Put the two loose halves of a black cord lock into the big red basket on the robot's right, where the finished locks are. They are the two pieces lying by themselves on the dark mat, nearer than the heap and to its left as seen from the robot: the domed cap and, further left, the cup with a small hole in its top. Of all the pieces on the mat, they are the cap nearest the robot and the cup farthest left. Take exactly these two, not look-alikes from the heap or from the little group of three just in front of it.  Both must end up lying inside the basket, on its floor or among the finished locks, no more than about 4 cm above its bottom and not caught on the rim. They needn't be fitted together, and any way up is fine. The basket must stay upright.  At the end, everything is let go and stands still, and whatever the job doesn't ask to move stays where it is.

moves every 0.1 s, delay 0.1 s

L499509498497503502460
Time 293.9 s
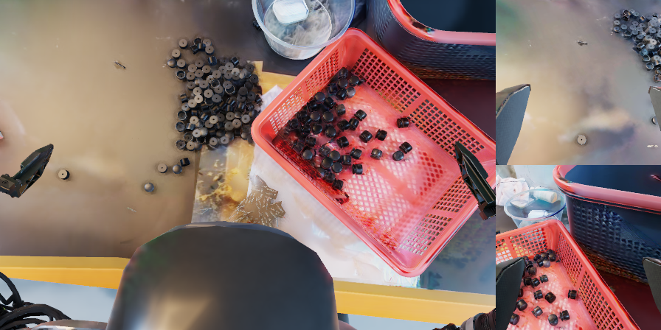C580 R569633282464526590593505536082e559642214 L433637279532559574592499461082e428634219

L498518496493506503460
L498530494489511506469
L498536493487514508488
L498525495491510506500e493489489
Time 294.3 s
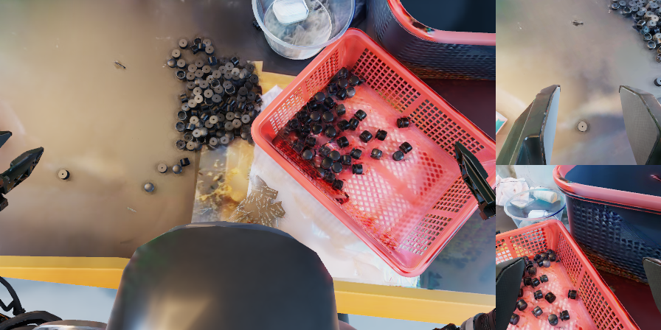C580 R569633282464526590593505536082e559642214 L432644277535568565589498454039e428633216

L497525495492510507500e492486490
L500530495490513507500
L500523497493510505500
L499522498493510506500
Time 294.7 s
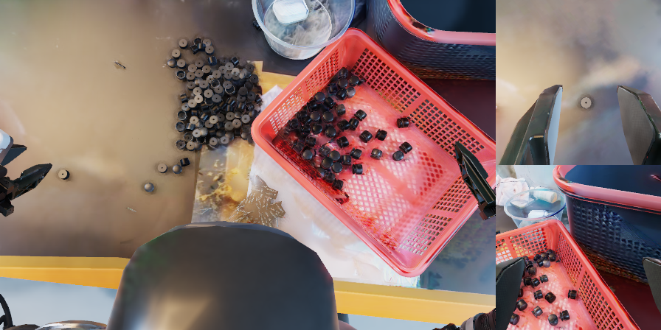C580 R569633282464526590593505536082e559642214 L431655275536578550582499443037e426630213

L498523497493509507500
L497525497493509508500
L497516498496506506500
L498512500497505505500e495492502
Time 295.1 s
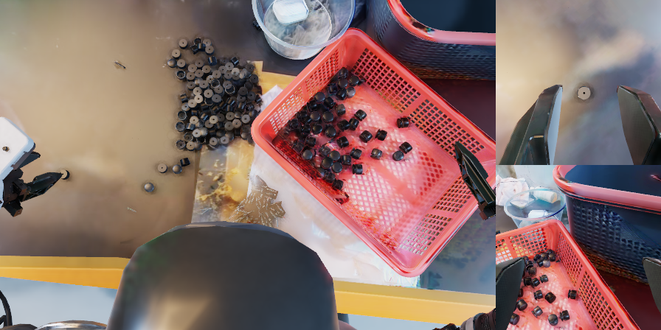C580 R569633282464526590593505536082e559642214 L431664273536585538575498433037e424628214

L498510501497505505500e495491504
L500511500497505504500
L500510501498504503500
L499507501499503503500
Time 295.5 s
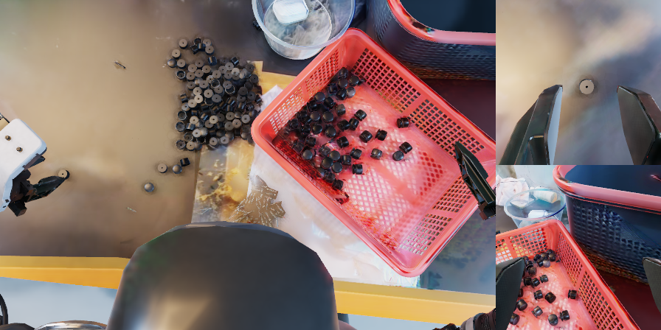C580 R569633282464526590593505536082e559642214 L430668272534588533571499430037e424627215

L498505502499503503500
L497505502499502503500
L497504502499502503500
L497504501499502504500
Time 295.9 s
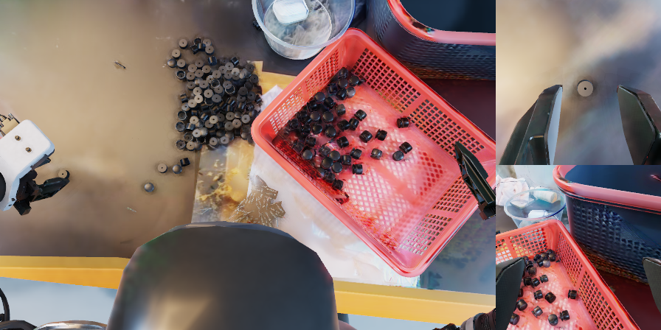C580 R569633282464526590593505536082e559642214 L431671272533590530569498428037e423627216

L497502502500502503500
L498500502
L498498503
L498497503
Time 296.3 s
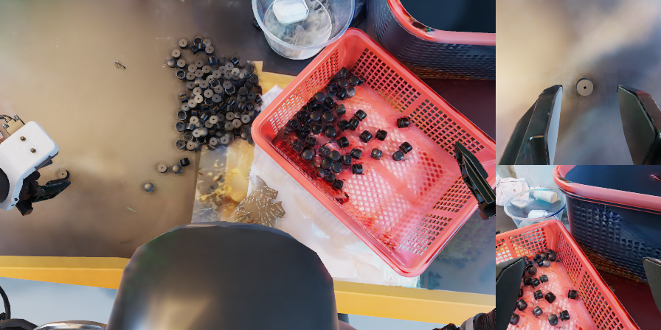C580 R569633282464526590593505536082e559642214 L431672272532591528568498426037e423627216

L498498502
L497497502
L498497502
L498498502
L499499501
hold
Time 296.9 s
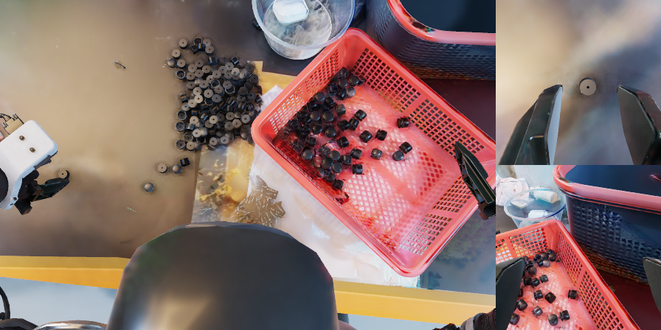C580 R569633282464526590593505536082e559642214 L430672272531591528568500426037e423627217

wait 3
L500505500
L501509500
L501512499
L502511498
L502508499
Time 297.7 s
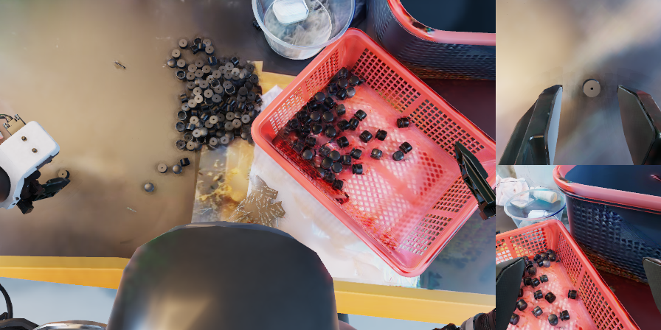C580 R569633282464526590593505536082e559642214 L430674273531591529568501426037e424627217

L502507499
L502508499
L502509498
L502509498
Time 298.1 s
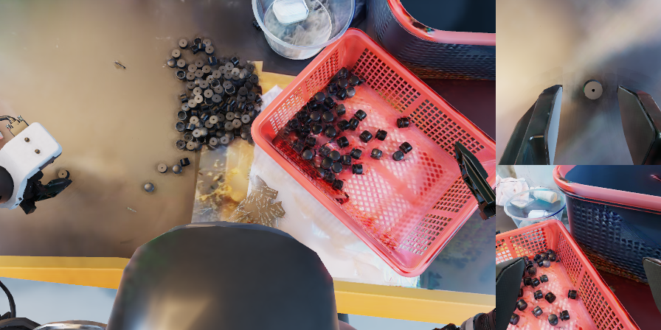C580 R569633282464526590593505536082e559642214 L430676273530591529568501426037e424628217

L502507499
L502505499
L502504499
L502503498
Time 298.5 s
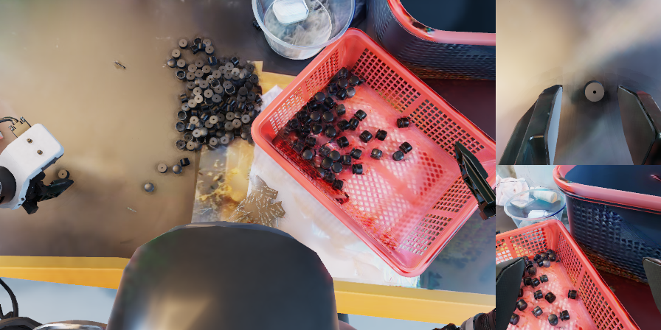C580 R569633282464526590593505536082e559642214 L430677273530591529568501426037e424629217

L502503498
L502502499
L501502499
hold
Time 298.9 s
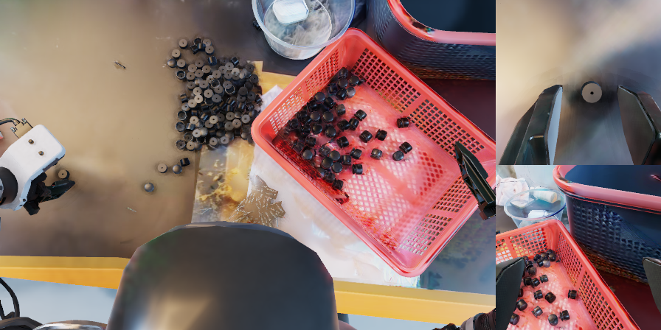C580 R569633282464526590593505536082e559642214 L430678273531591529568500426037e425629217

hold
hold
L500500500500500500463
L500500500500500500463
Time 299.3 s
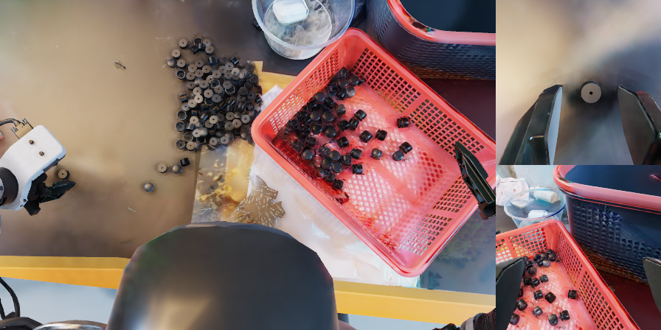C580 R569633282464526590593505536082e559642214 L430678273531591529568500426029e425629217

L500500500500500500479
L500500500500500500489
L500500500500500500489
L500500500500500500489
L509490500503502497490
L518480500506503493490
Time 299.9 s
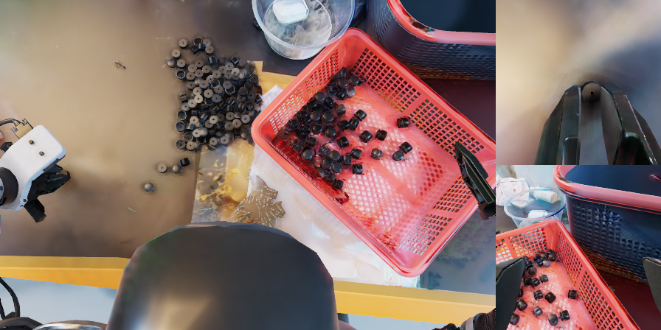C580 R569633282464526590593505536082e559642214 L430678272531591529567500426013e425629216

L535465502510505488490
L547456503513507484490
L547460501511507486490
L543468500509506489490
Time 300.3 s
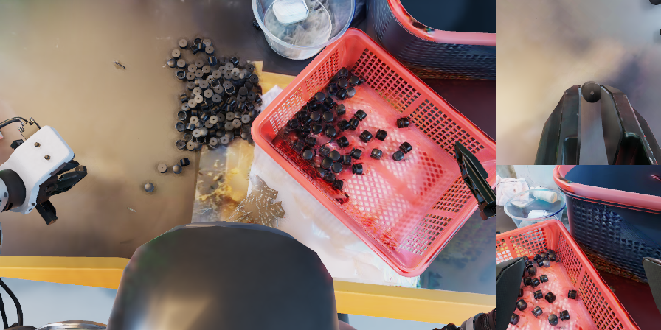C580 R569633282464526590593505536082e559642214 L442667273544582537563501423013e426630213

L539475499506506491490
L529482499504504493490
L530486498503504494490
L535487498503504494490
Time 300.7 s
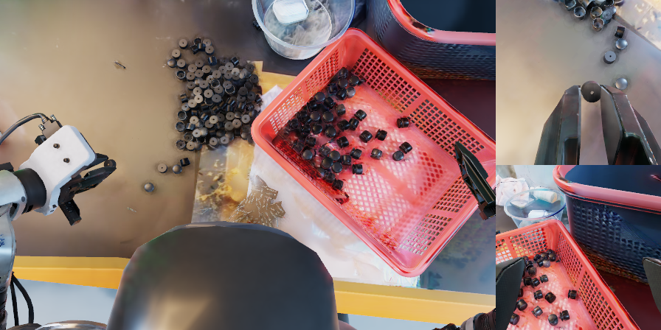C580 R569633282464526590593505536082e559642214 L455659274555573540559501419013e427633215

L542486497503506494490
L532491495501505495490
L532495494500505496490
L537496495500505496490
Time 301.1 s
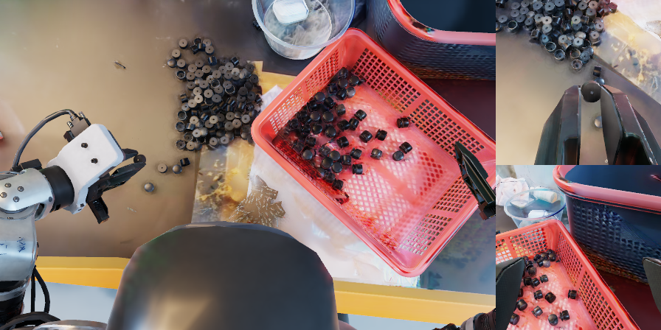C580 R569633282464526590593505536082e559642214 L466654275560568541555502416013e429636219

L544494495500506496490
L533498493498505498490
L532502492497505499490
L536503493498505499490
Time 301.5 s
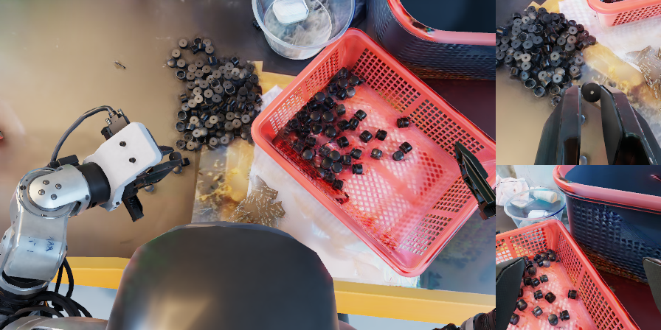C580 R569633282464526590593505536082e559642214 L478652275564565540551502414013e432639227

L543501493499507499490
L533503490497507500490
L534504489497507500490
L537504492498506500490
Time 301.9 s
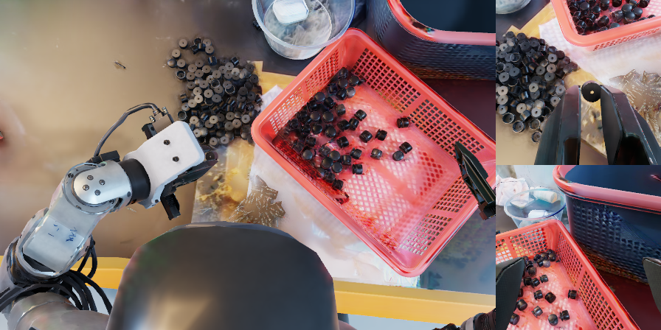C580 R569633282464526590593505536082e559642214 L490651275567564537547502412013e437640236

L543501494499506500490e517496530
L532503490496506500490
L534504487495507499490
L537502492498506499490
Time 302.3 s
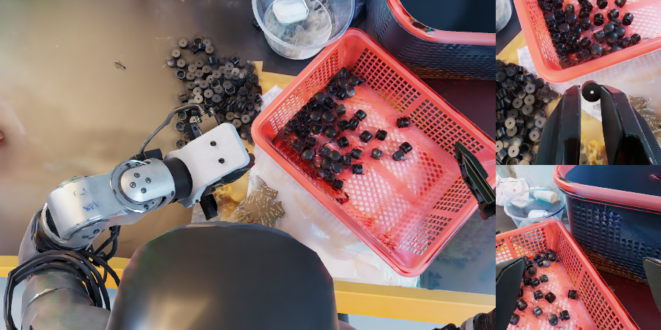C580 R569633282464526590593505536082e559642214 L501652275569564534542503409013e443640245

L544500494499508499490
L529504494498506501490
L530504495499505501490
L535502497500505501490e519493515
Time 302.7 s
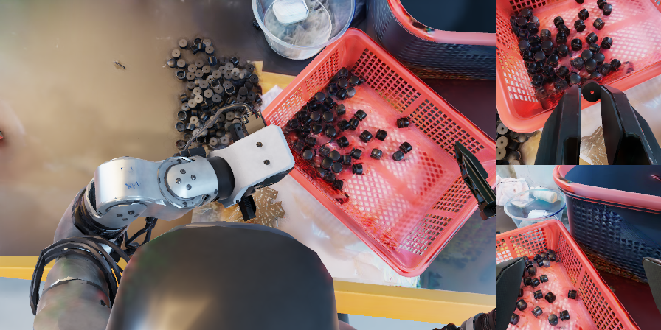C580 R569633282464526590593505536082e559642214 L514652274572564529537501407013e453640251

L542500497500506500490e523489518
L531502495499505500490
L531508494498505502490
L535510497499505504490
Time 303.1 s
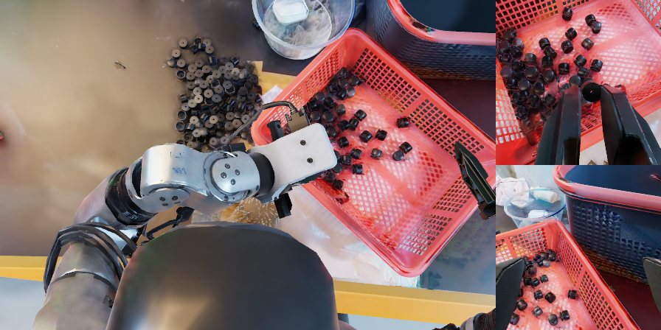C580 R569633282464526590593505536082e559642214 L525652274573564525532501405013e459638255

L540513498499506506490e528485515
L528512498499504505490e518486512
L524519497498504507490
L525524495497505509490
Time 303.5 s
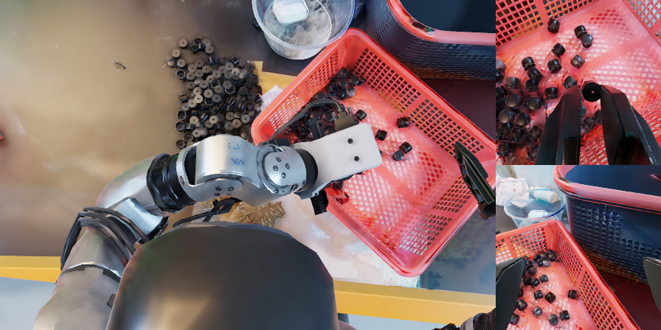C580 R569633282464526590593505536082e559642214 L536656275570568522528502404013e467634259

L526525496497506511490
L518521500498504509490
L512519500499503508490
L509517499500503507490
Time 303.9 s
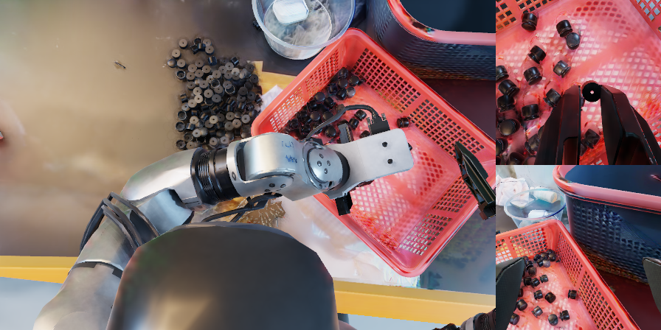C580 R569633282464526590593505536082e559642214 L543664274562577515523500403013e475630261

L509514498500503507490
L507511499500503506490
L506509500500503505490
L505507500500502503490
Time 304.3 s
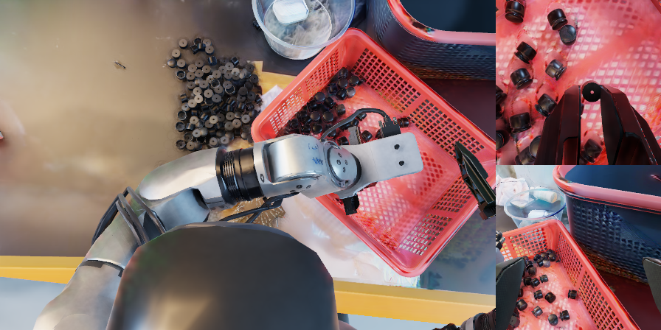C580 R569633282464526590593505536082e559642214 L545670274556582512521500402013e480628261

L505505499500502503490
L505503498500502502490
L506503499501502502490
L506503499501502502490
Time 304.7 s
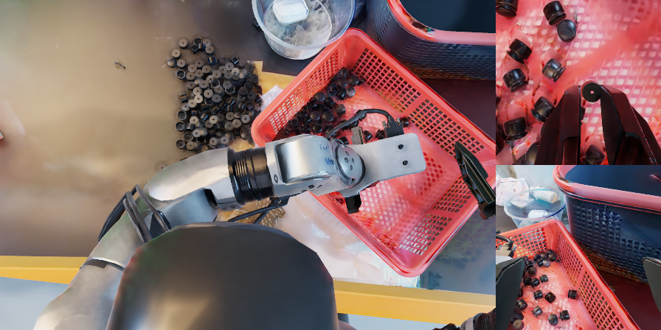C580 R569633282464526590593505536082e559642214 L546673274553584511521500402013e483627260

L505501499501502502490
L503499499
L503498499
L504497498
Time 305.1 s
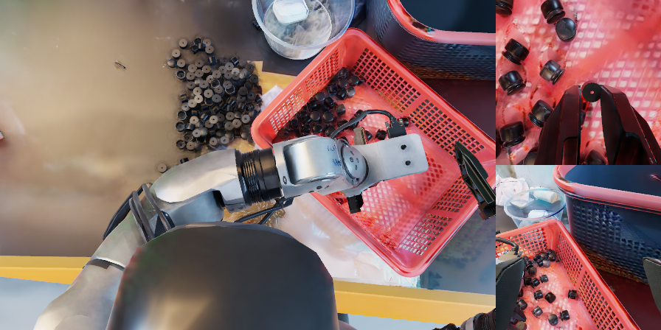C580 R569633282464526590593505536082e559642214 L547674274551585511520500402013e484626260

L504497499
L504496498
L502497499
L501498499
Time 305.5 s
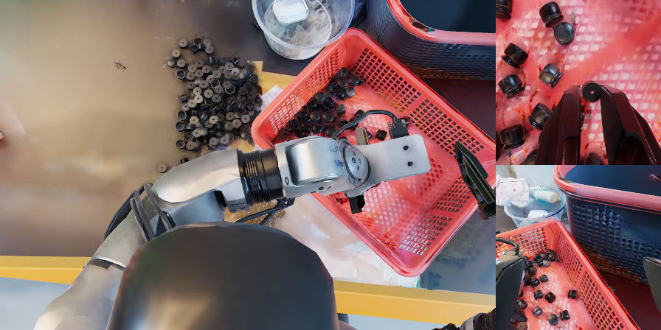C580 R569633282464526590593505536082e559642214 L547674274551585511519501402013e484626260

hold
hold
hold
hold
L501500500500500500525
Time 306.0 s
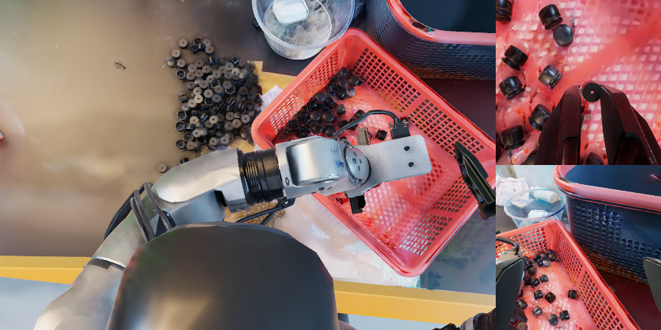C580 R569633282464526590593505536082e559642214 L547673274552585511519501402013e484626260

L500500500500500500525
L500499500500500500518
hold
L494486501501499496500
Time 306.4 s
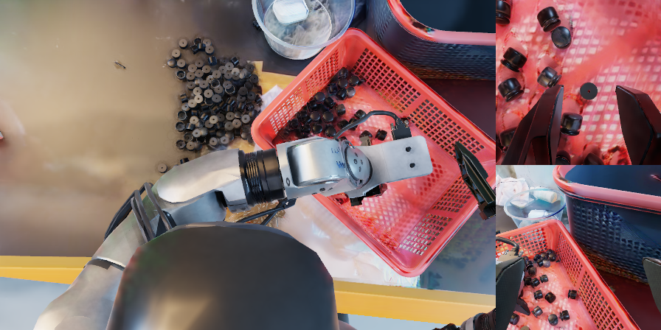C580 R569633282464526590593505536082e559642214 L548673274552585511518501402035e484626260

L490472501501497491500
L479456497501496486500
L469449496502496485500
L466455494502497487500
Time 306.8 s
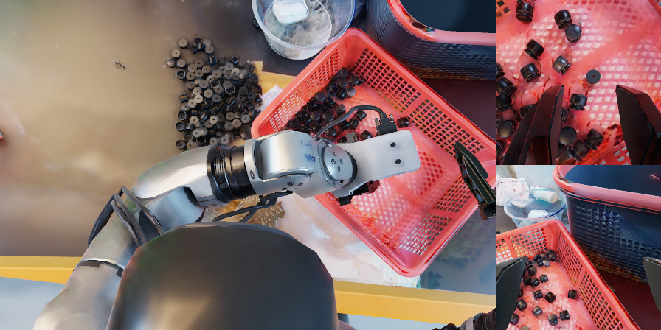C580 R569633282464526590593505536082e559642214 L542664274559579515523501403035e477629261

L463468497502497492500
L464477496501497494500
L473485499501498496500e475500501
L472491498500498498500e470496503
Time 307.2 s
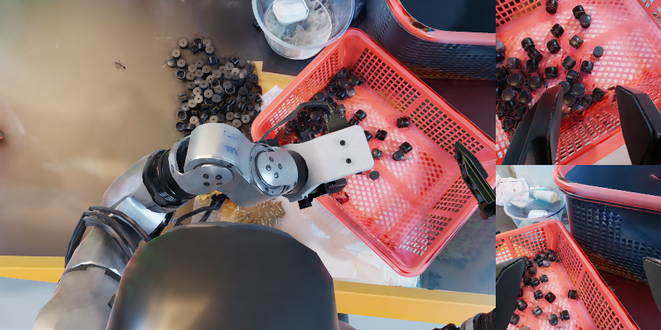C580 R569633282464526590593505536082e559642214 L530654273566573520527502404035e466634259

L467497497499498500500
L464499492498498500500
L474497496
L473498496499499500500e468491496
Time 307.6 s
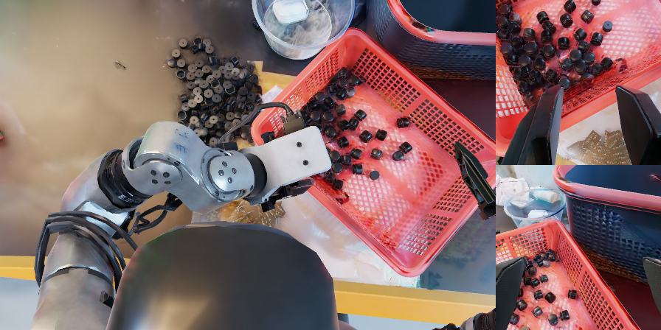C580 R569633282464526590593505536082e559642214 L517653272564573523531503405035e453633258

L467500497498497501500e461488492
L461502496498496501500
L476500493497499499500
L473500498499498500500e471489486
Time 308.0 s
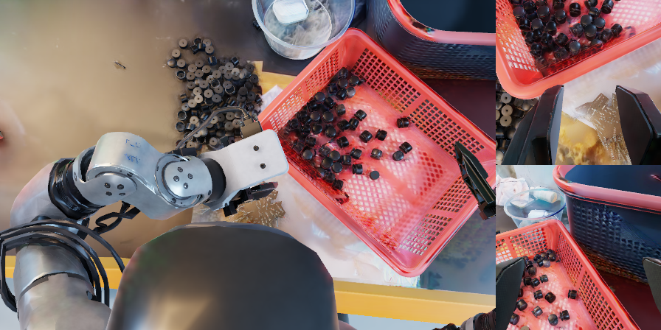C580 R569633282464526590593505536082e559642214 L506653271562575523533502406035e442630255

L467502500499497502500e466485481
L459504502500495503500
L475501500
L473503503500496502500
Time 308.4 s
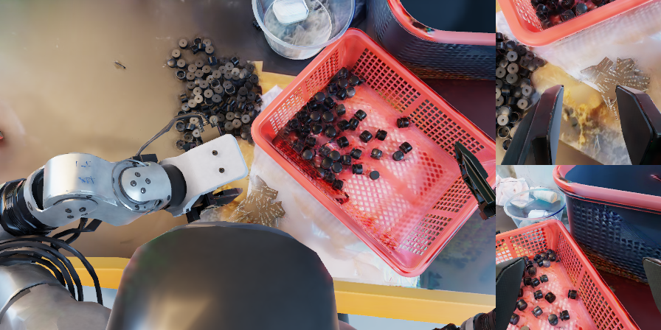C580 R569633282464526590593505536082e559642214 L494655269559577522536500407035e432626248

L468506503499496504500e475480474
L458510503499495506500e472474467
L473505504501497503500
L476507504501497503500
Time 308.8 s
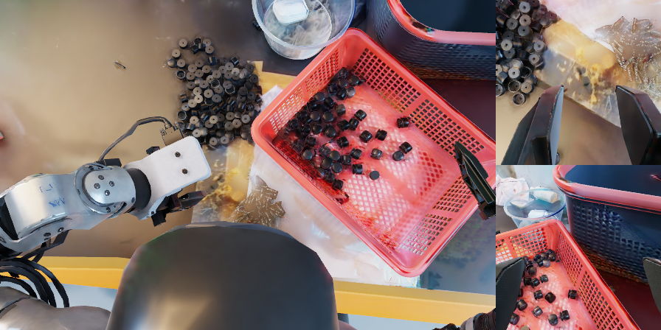C580 R569633282464526590593505536082e559642214 L483658268554581522540498408035e424620238

L471512504500497505500
L463517503498496508500
L472511506500497506500
L477512507500497506500
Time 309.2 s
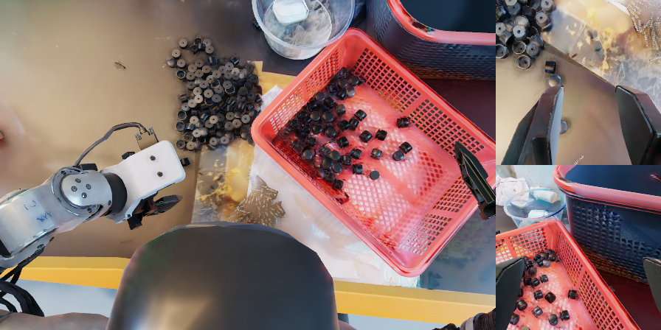C580 R569633282464526590593505536082e559642214 L473663267549585521542498409035e420616231

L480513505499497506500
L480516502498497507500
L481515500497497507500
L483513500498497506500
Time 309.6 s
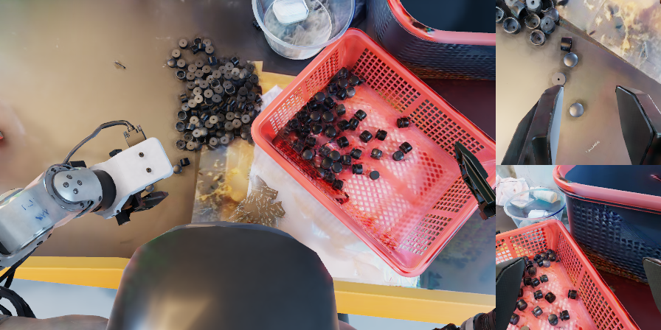C580 R569633282464526590593505536082e559642214 L468666268544587521544500410035e420615230

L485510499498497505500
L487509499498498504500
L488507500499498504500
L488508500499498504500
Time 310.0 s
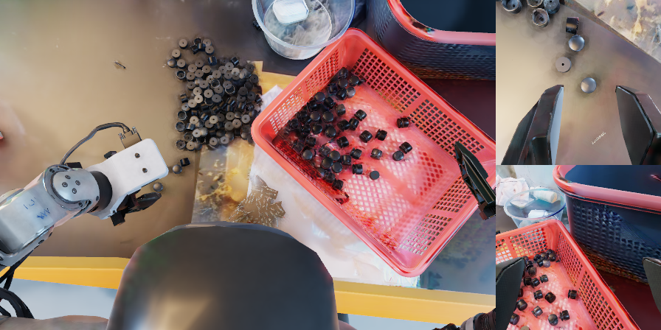C580 R569633282464526590593505536082e559642214 L465669268541589521546500411035e420615229

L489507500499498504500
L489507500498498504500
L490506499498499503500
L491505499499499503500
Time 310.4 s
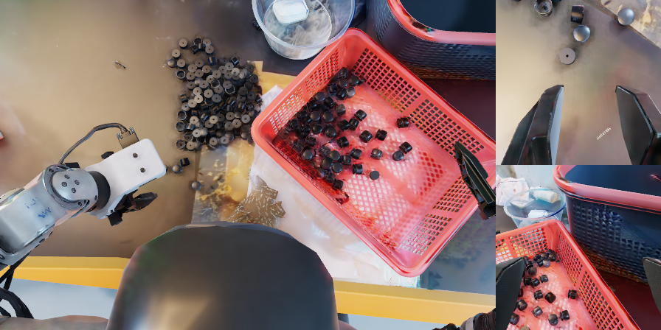C580 R569633282464526590593505536082e559642214 L464671268538590520547500412035e420615229

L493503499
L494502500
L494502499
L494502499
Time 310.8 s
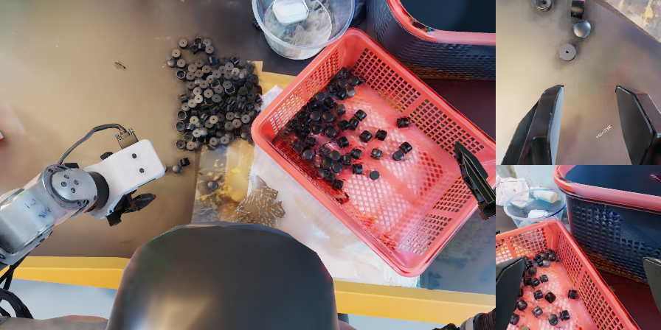C580 R569633282464526590593505536082e559642214 L463671268538590520547500412035e420615229

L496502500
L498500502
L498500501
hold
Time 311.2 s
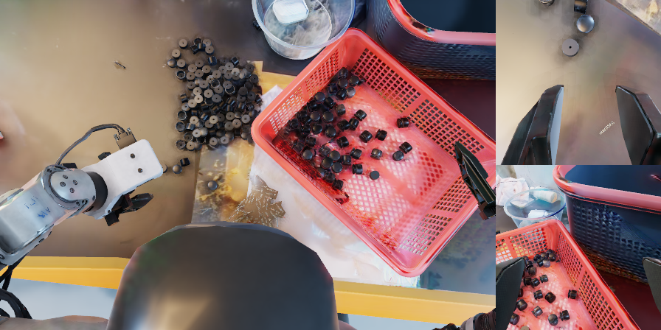C580 R569633282464526590593505536082e559642214 L462672268537591520547500412035e420614229

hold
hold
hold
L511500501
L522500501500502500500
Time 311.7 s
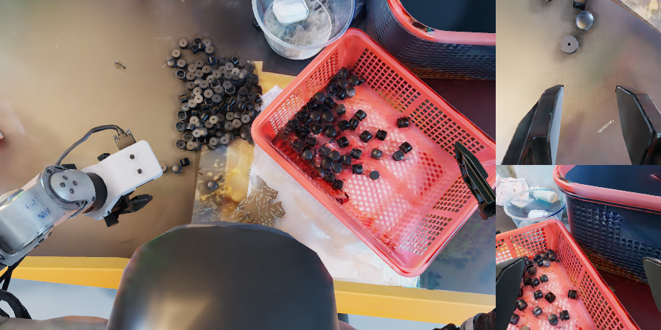C580 R569633282464526590593505536082e559642214 L462672268536591521548501412035e420616230

L534501496498504500500
L534504492496504501500
L530505491496504501500
L516505491496502502500
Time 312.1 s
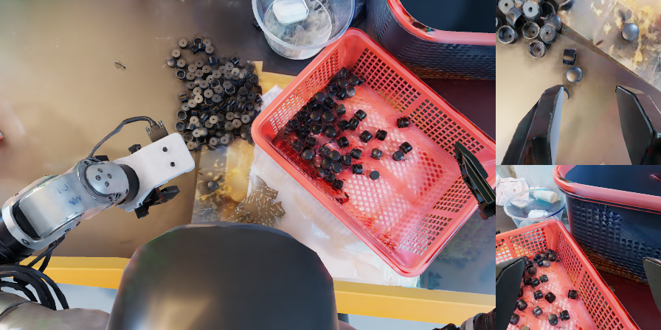C580 R569633282464526590593505536082e559642214 L473671271538590522545503411035e425624237

L513504493497502501500
L515502495498502501500e508502513
L516501497e508500515
L515502493497503500500
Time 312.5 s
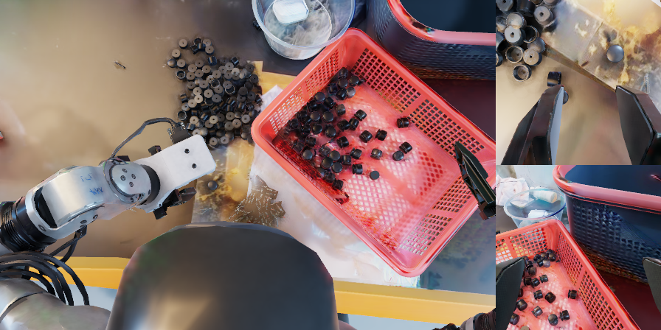C580 R569633282464526590593505536082e559642214 L478671271536591521543503410035e430628242

L513503493497502499500
L511501495
L509501496e503496508
L509500498e501492509
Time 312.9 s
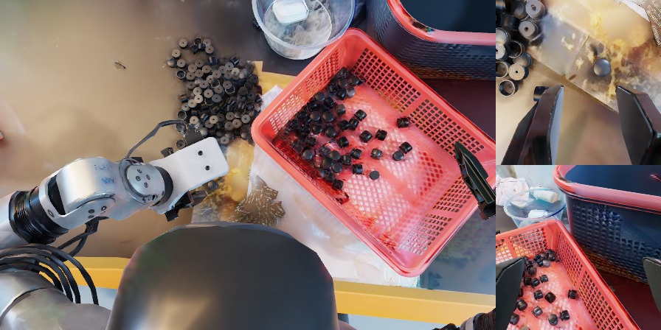C580 R569633282464526590593505536082e559642214 L482672270536591519543502410035e432629245

L510501496498502499500
L511501494498503499500
L508500495
L505500496
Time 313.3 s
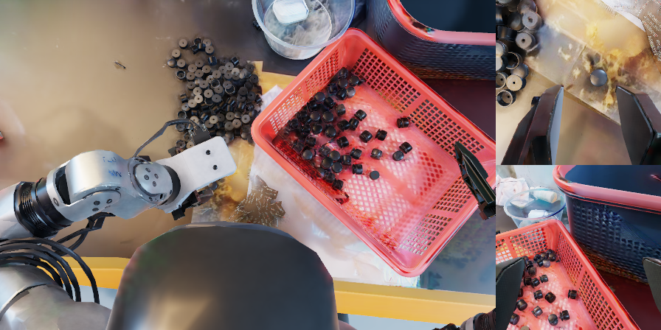C580 R569633282464526590593505536082e559642214 L484672270536591519542502409035e432627248

L503500497e498494503
L504500497e498494503
L504500497
L504500496
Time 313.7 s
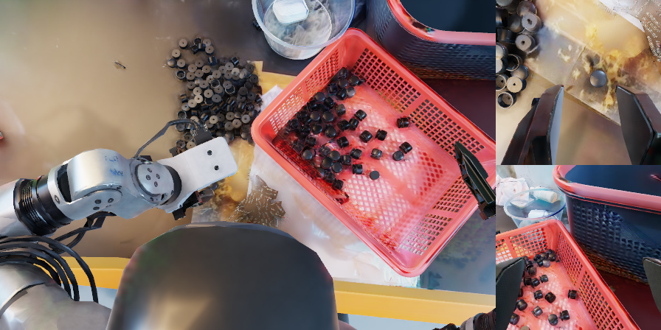C580 R569633282464526590593505536082e559642214 L484672270536591518541502409035e432626248

L502500498
hold
hold
hold
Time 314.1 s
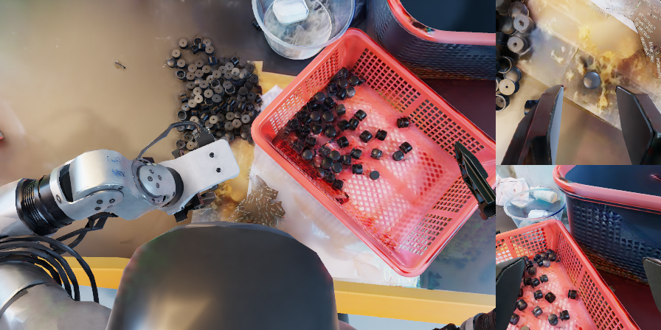C580 R569633282464526590593505536082e559642214 L485672269537591517540501408035e432626249

hold
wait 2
L501504500
L503508500
L504510501
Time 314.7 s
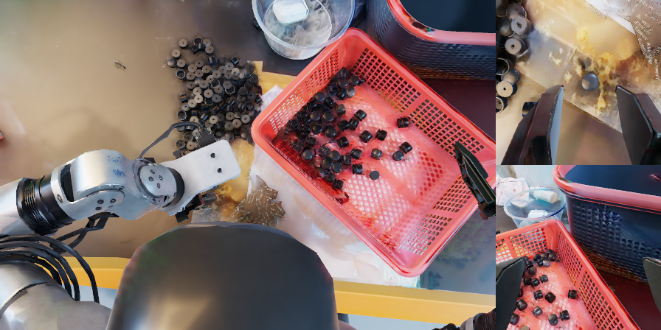C580 R569633282464526590593505536082e559642214 L486672269537591517540500408035e432626249

L504509501
L502506501e499496502
L501505500e498495502
L500506499
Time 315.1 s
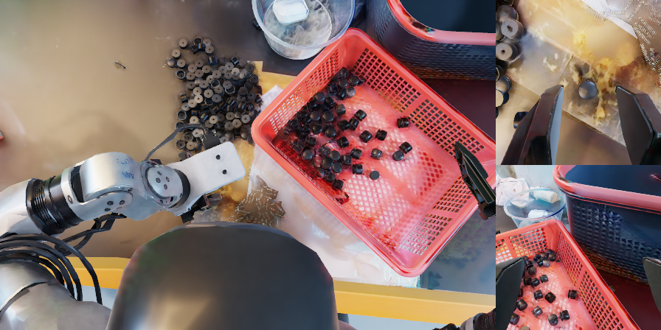C580 R569633282464526590593505536082e559642214 L487675269537591517540501408035e433627249

L501508498
L499508500
L499506502
L500503501
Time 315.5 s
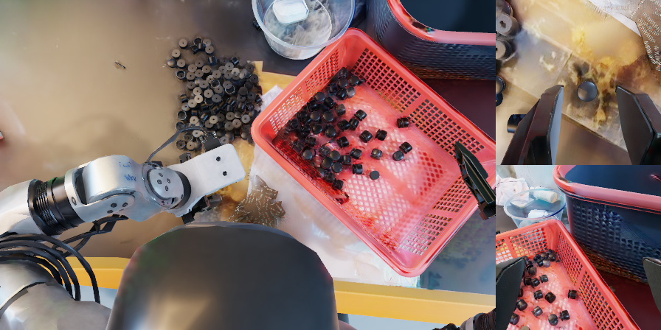C580 R569633282464526590593505536082e559642214 L487677269537591517540500408035e433627249

hold
hold
hold
L500501500500500500464
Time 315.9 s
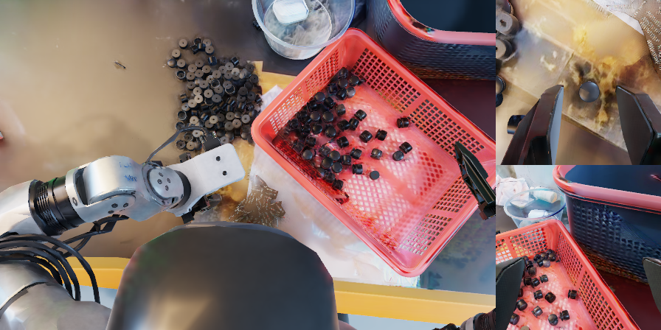C580 R569633282464526590593505536082e559642214 L487677269537591517540500409035e433627249

L500501500500500500464
L501500500500500500479
L501500500500500500489
L500500500500500500489
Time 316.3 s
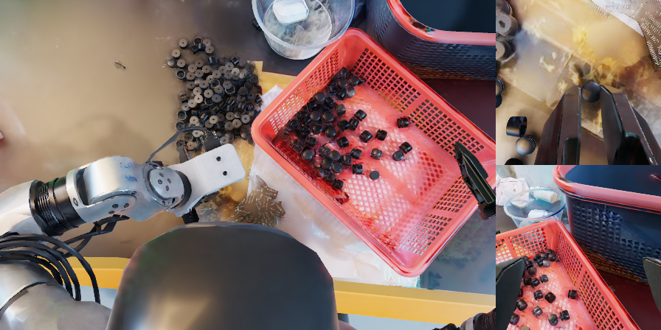C580 R569633282464526590593505536082e559642214 L487678269537591517540500408012e433627249

L499500500500500500489
hold
L502490501502500496490
L506480501504501492490
L515465502506503485490
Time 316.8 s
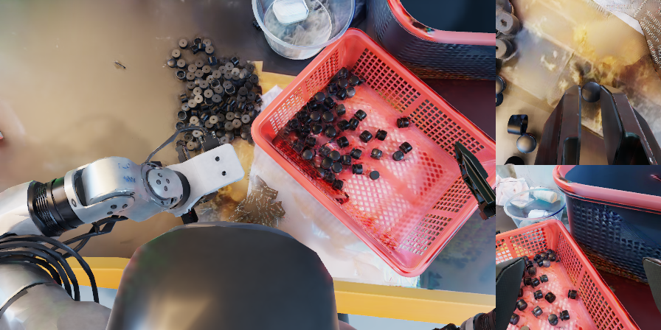C580 R569633282464526590593505536082e559642214 L487676269539590518541501409012e432626248

L523456502507504480490
L530452503508505478490
L536451503508505477490
L544454504507505479490
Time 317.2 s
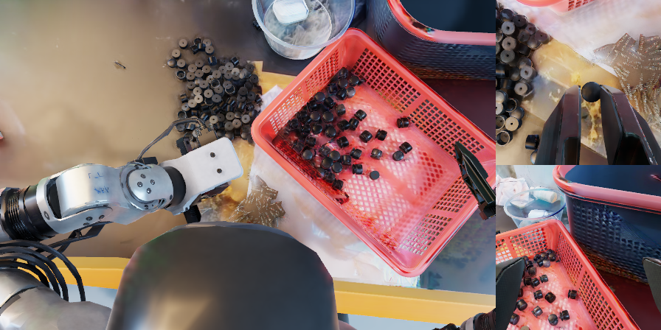C580 R569633282464526590593505536082e559642214 L494663271557578524537501407012e430623247

L551457505507505481490
L550470504504505487490
L541485506501503493490
L538494504500503497490e537513519
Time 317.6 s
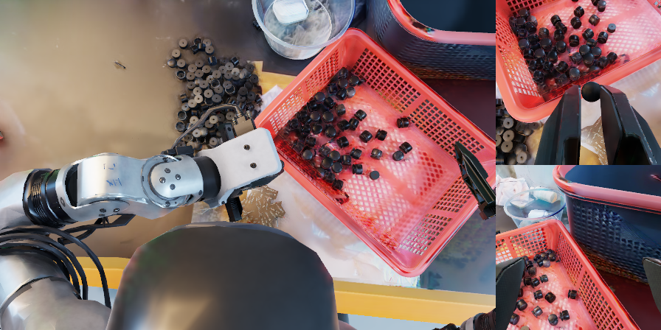C580 R569633282464526590593505536082e559642214 L512649273574562525531502405012e437626254

L523499503e525510510
L523502506500501500490
L528502510501500501490
L539503507501502501490
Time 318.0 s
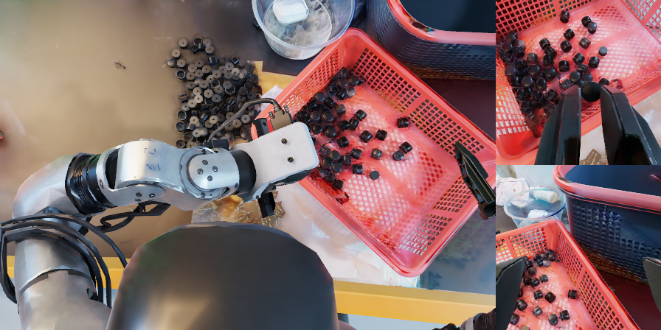C580 R569633282464526590593505536082e559642214 L522649274576561522528500404012e447629259

L525504506
L522511507500501505490
L526516506499502507490
L534520505498503508490
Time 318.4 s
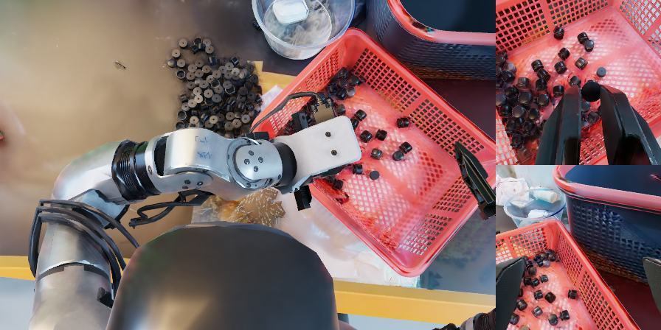C580 R569633282464526590593505536082e559642214 L533651275575563520526501403012e458629263

L521515505499501506490
L516521506499501509490
L515525504499502510490
L517528503499503512490
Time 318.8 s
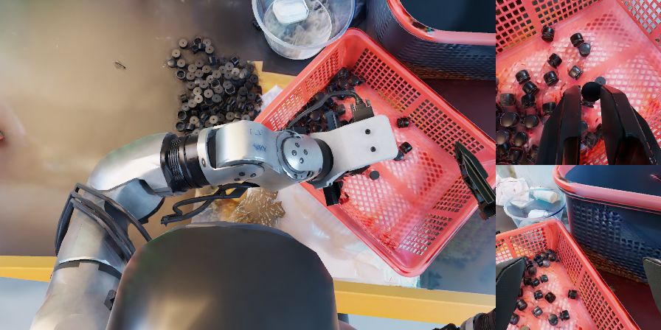C580 R569633282464526590593505536082e559642214 L541658277569571516523500403012e468627264

L510520504499501509490
L507517504499501507490
L506515502499501506490
L506513501500502506490
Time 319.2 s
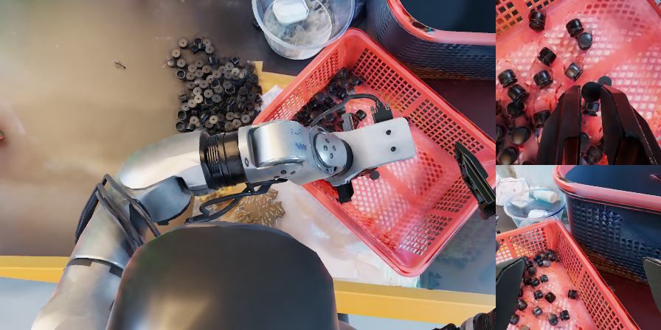C580 R569633282464526590593505536082e559642214 L544666277560579513521500402012e476625264

L505510502500502505490
L504508503501501504490
L504506502501501503490
L504505501501501503490
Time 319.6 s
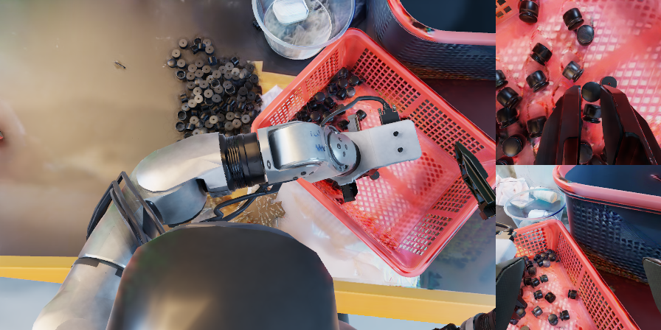C580 R569633282464526590593505536082e559642214 L545671278555583511520500402012e480623264

L504504501
L504504501500501502490
L504503501500501502490
L504501501
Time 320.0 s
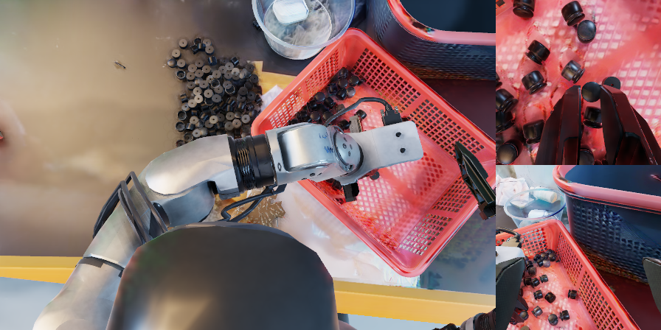C580 R569633282464526590593505535082e559642214 L546673278552585510520499402012e482623263

L503499501
L503498500
L503497500
L503497500
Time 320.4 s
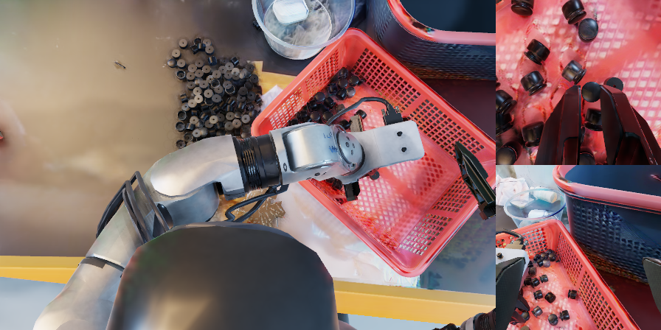C580 R569633282464526590593505535082e559642214 L546674278552585510520499402012e483622263

L502497500
hold
hold
hold
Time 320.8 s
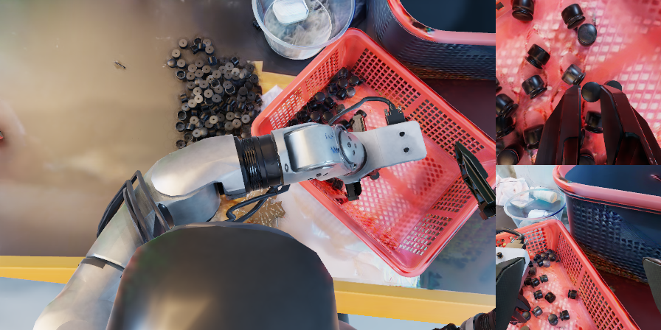C580 R569633282464526590593505535082e559642214 L546673278552585510519500402012e484622263

L501499499501501500525
L501499499501501500525
L500499499500501500518
L500499500
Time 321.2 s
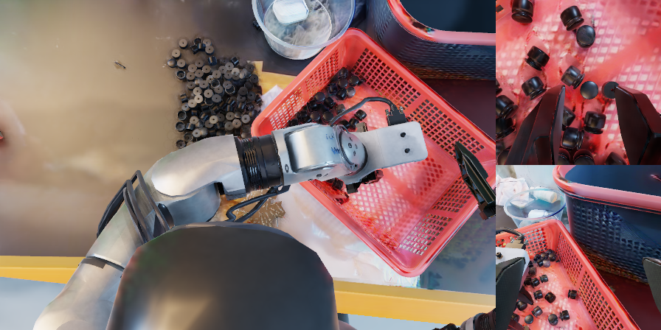C580 R569633282464526590593505535082e559642214 L547673278552585510519501402035e483622263

L496486500501500497500
L492473499501499494500
L488454495501500488500
L483444492500501486500
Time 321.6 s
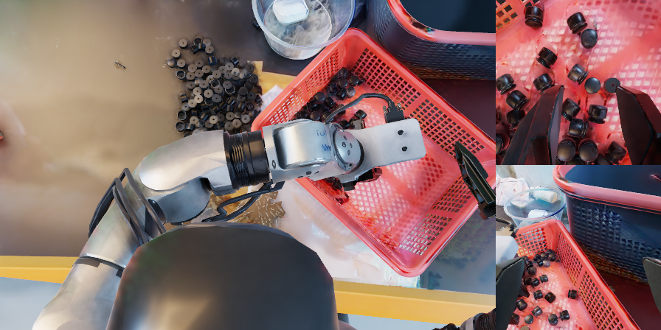C580 R569633282464526590593505535082e559642214 L544665278557581513519503402035e477622265

L477439490501502484500
L474439488501502484500
L483459490500502489500
L494479493499501494500
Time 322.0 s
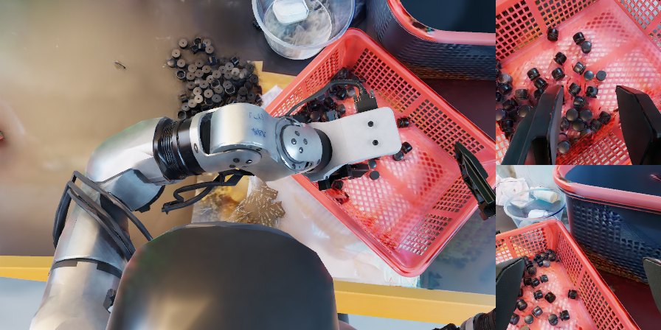C580 R569633282464526590593505535082e559642214 L536649277568572515519503402035e467622267

L499494497
L500498499
hold
hold
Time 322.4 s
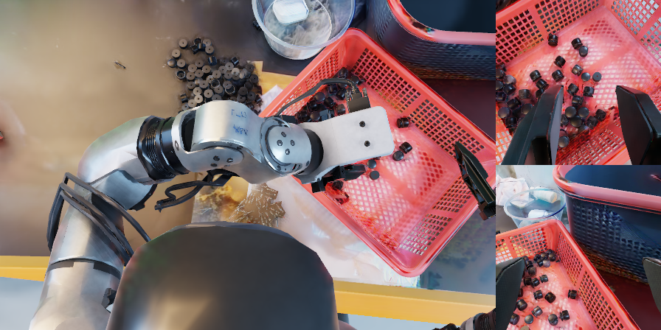C580 R569633282464526590593505535082e559642214 L535646276570570515518502402035e465622267

hold
hold
hold
hold
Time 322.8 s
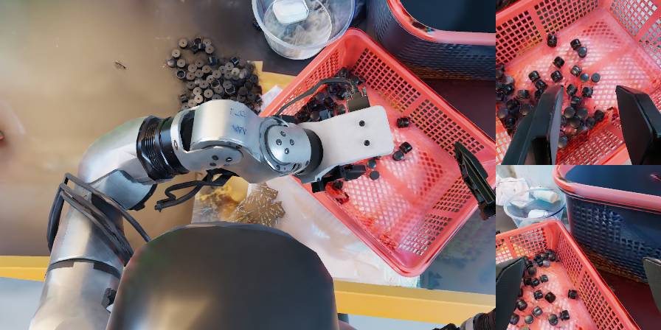C580 R569633282464526590593505535082e559642214 L535646276570570514519501402035e465622267

hold
hold
hold
hold
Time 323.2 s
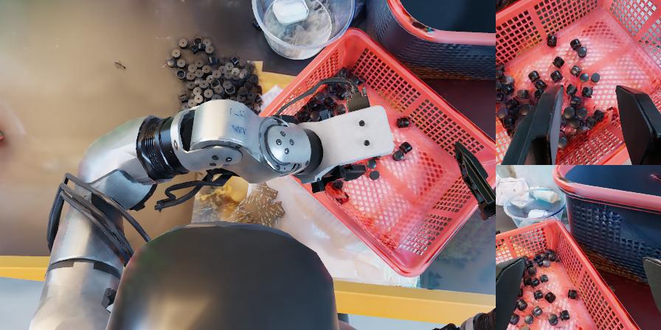C580 R569633282464527590593505535082e559642214 L535646276570570514519501402035e465622267

hold
hold
hold
hold
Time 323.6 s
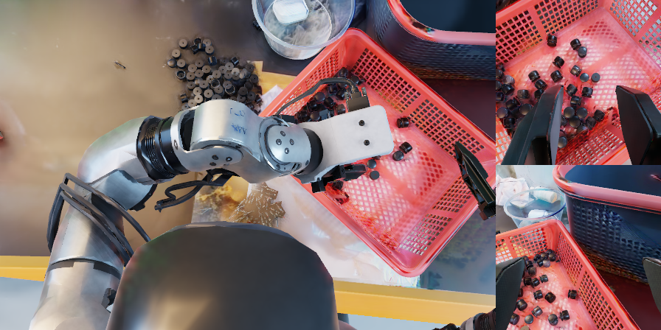C580 R569633282464527590593505535082e559642214 L535646276570570514519501402035e465622267

hold
hold
hold
hold
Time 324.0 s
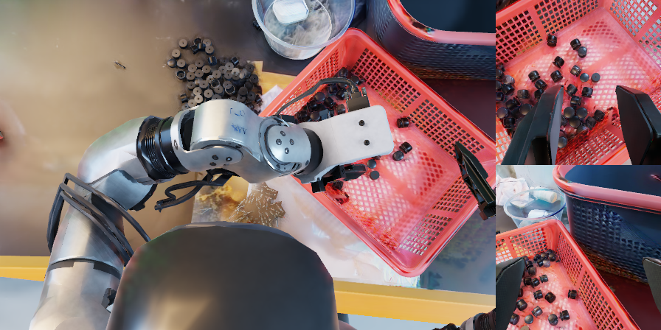C580 R569633282464527590593505535082e559642214 L535646276570570514519501402035e465622267

done
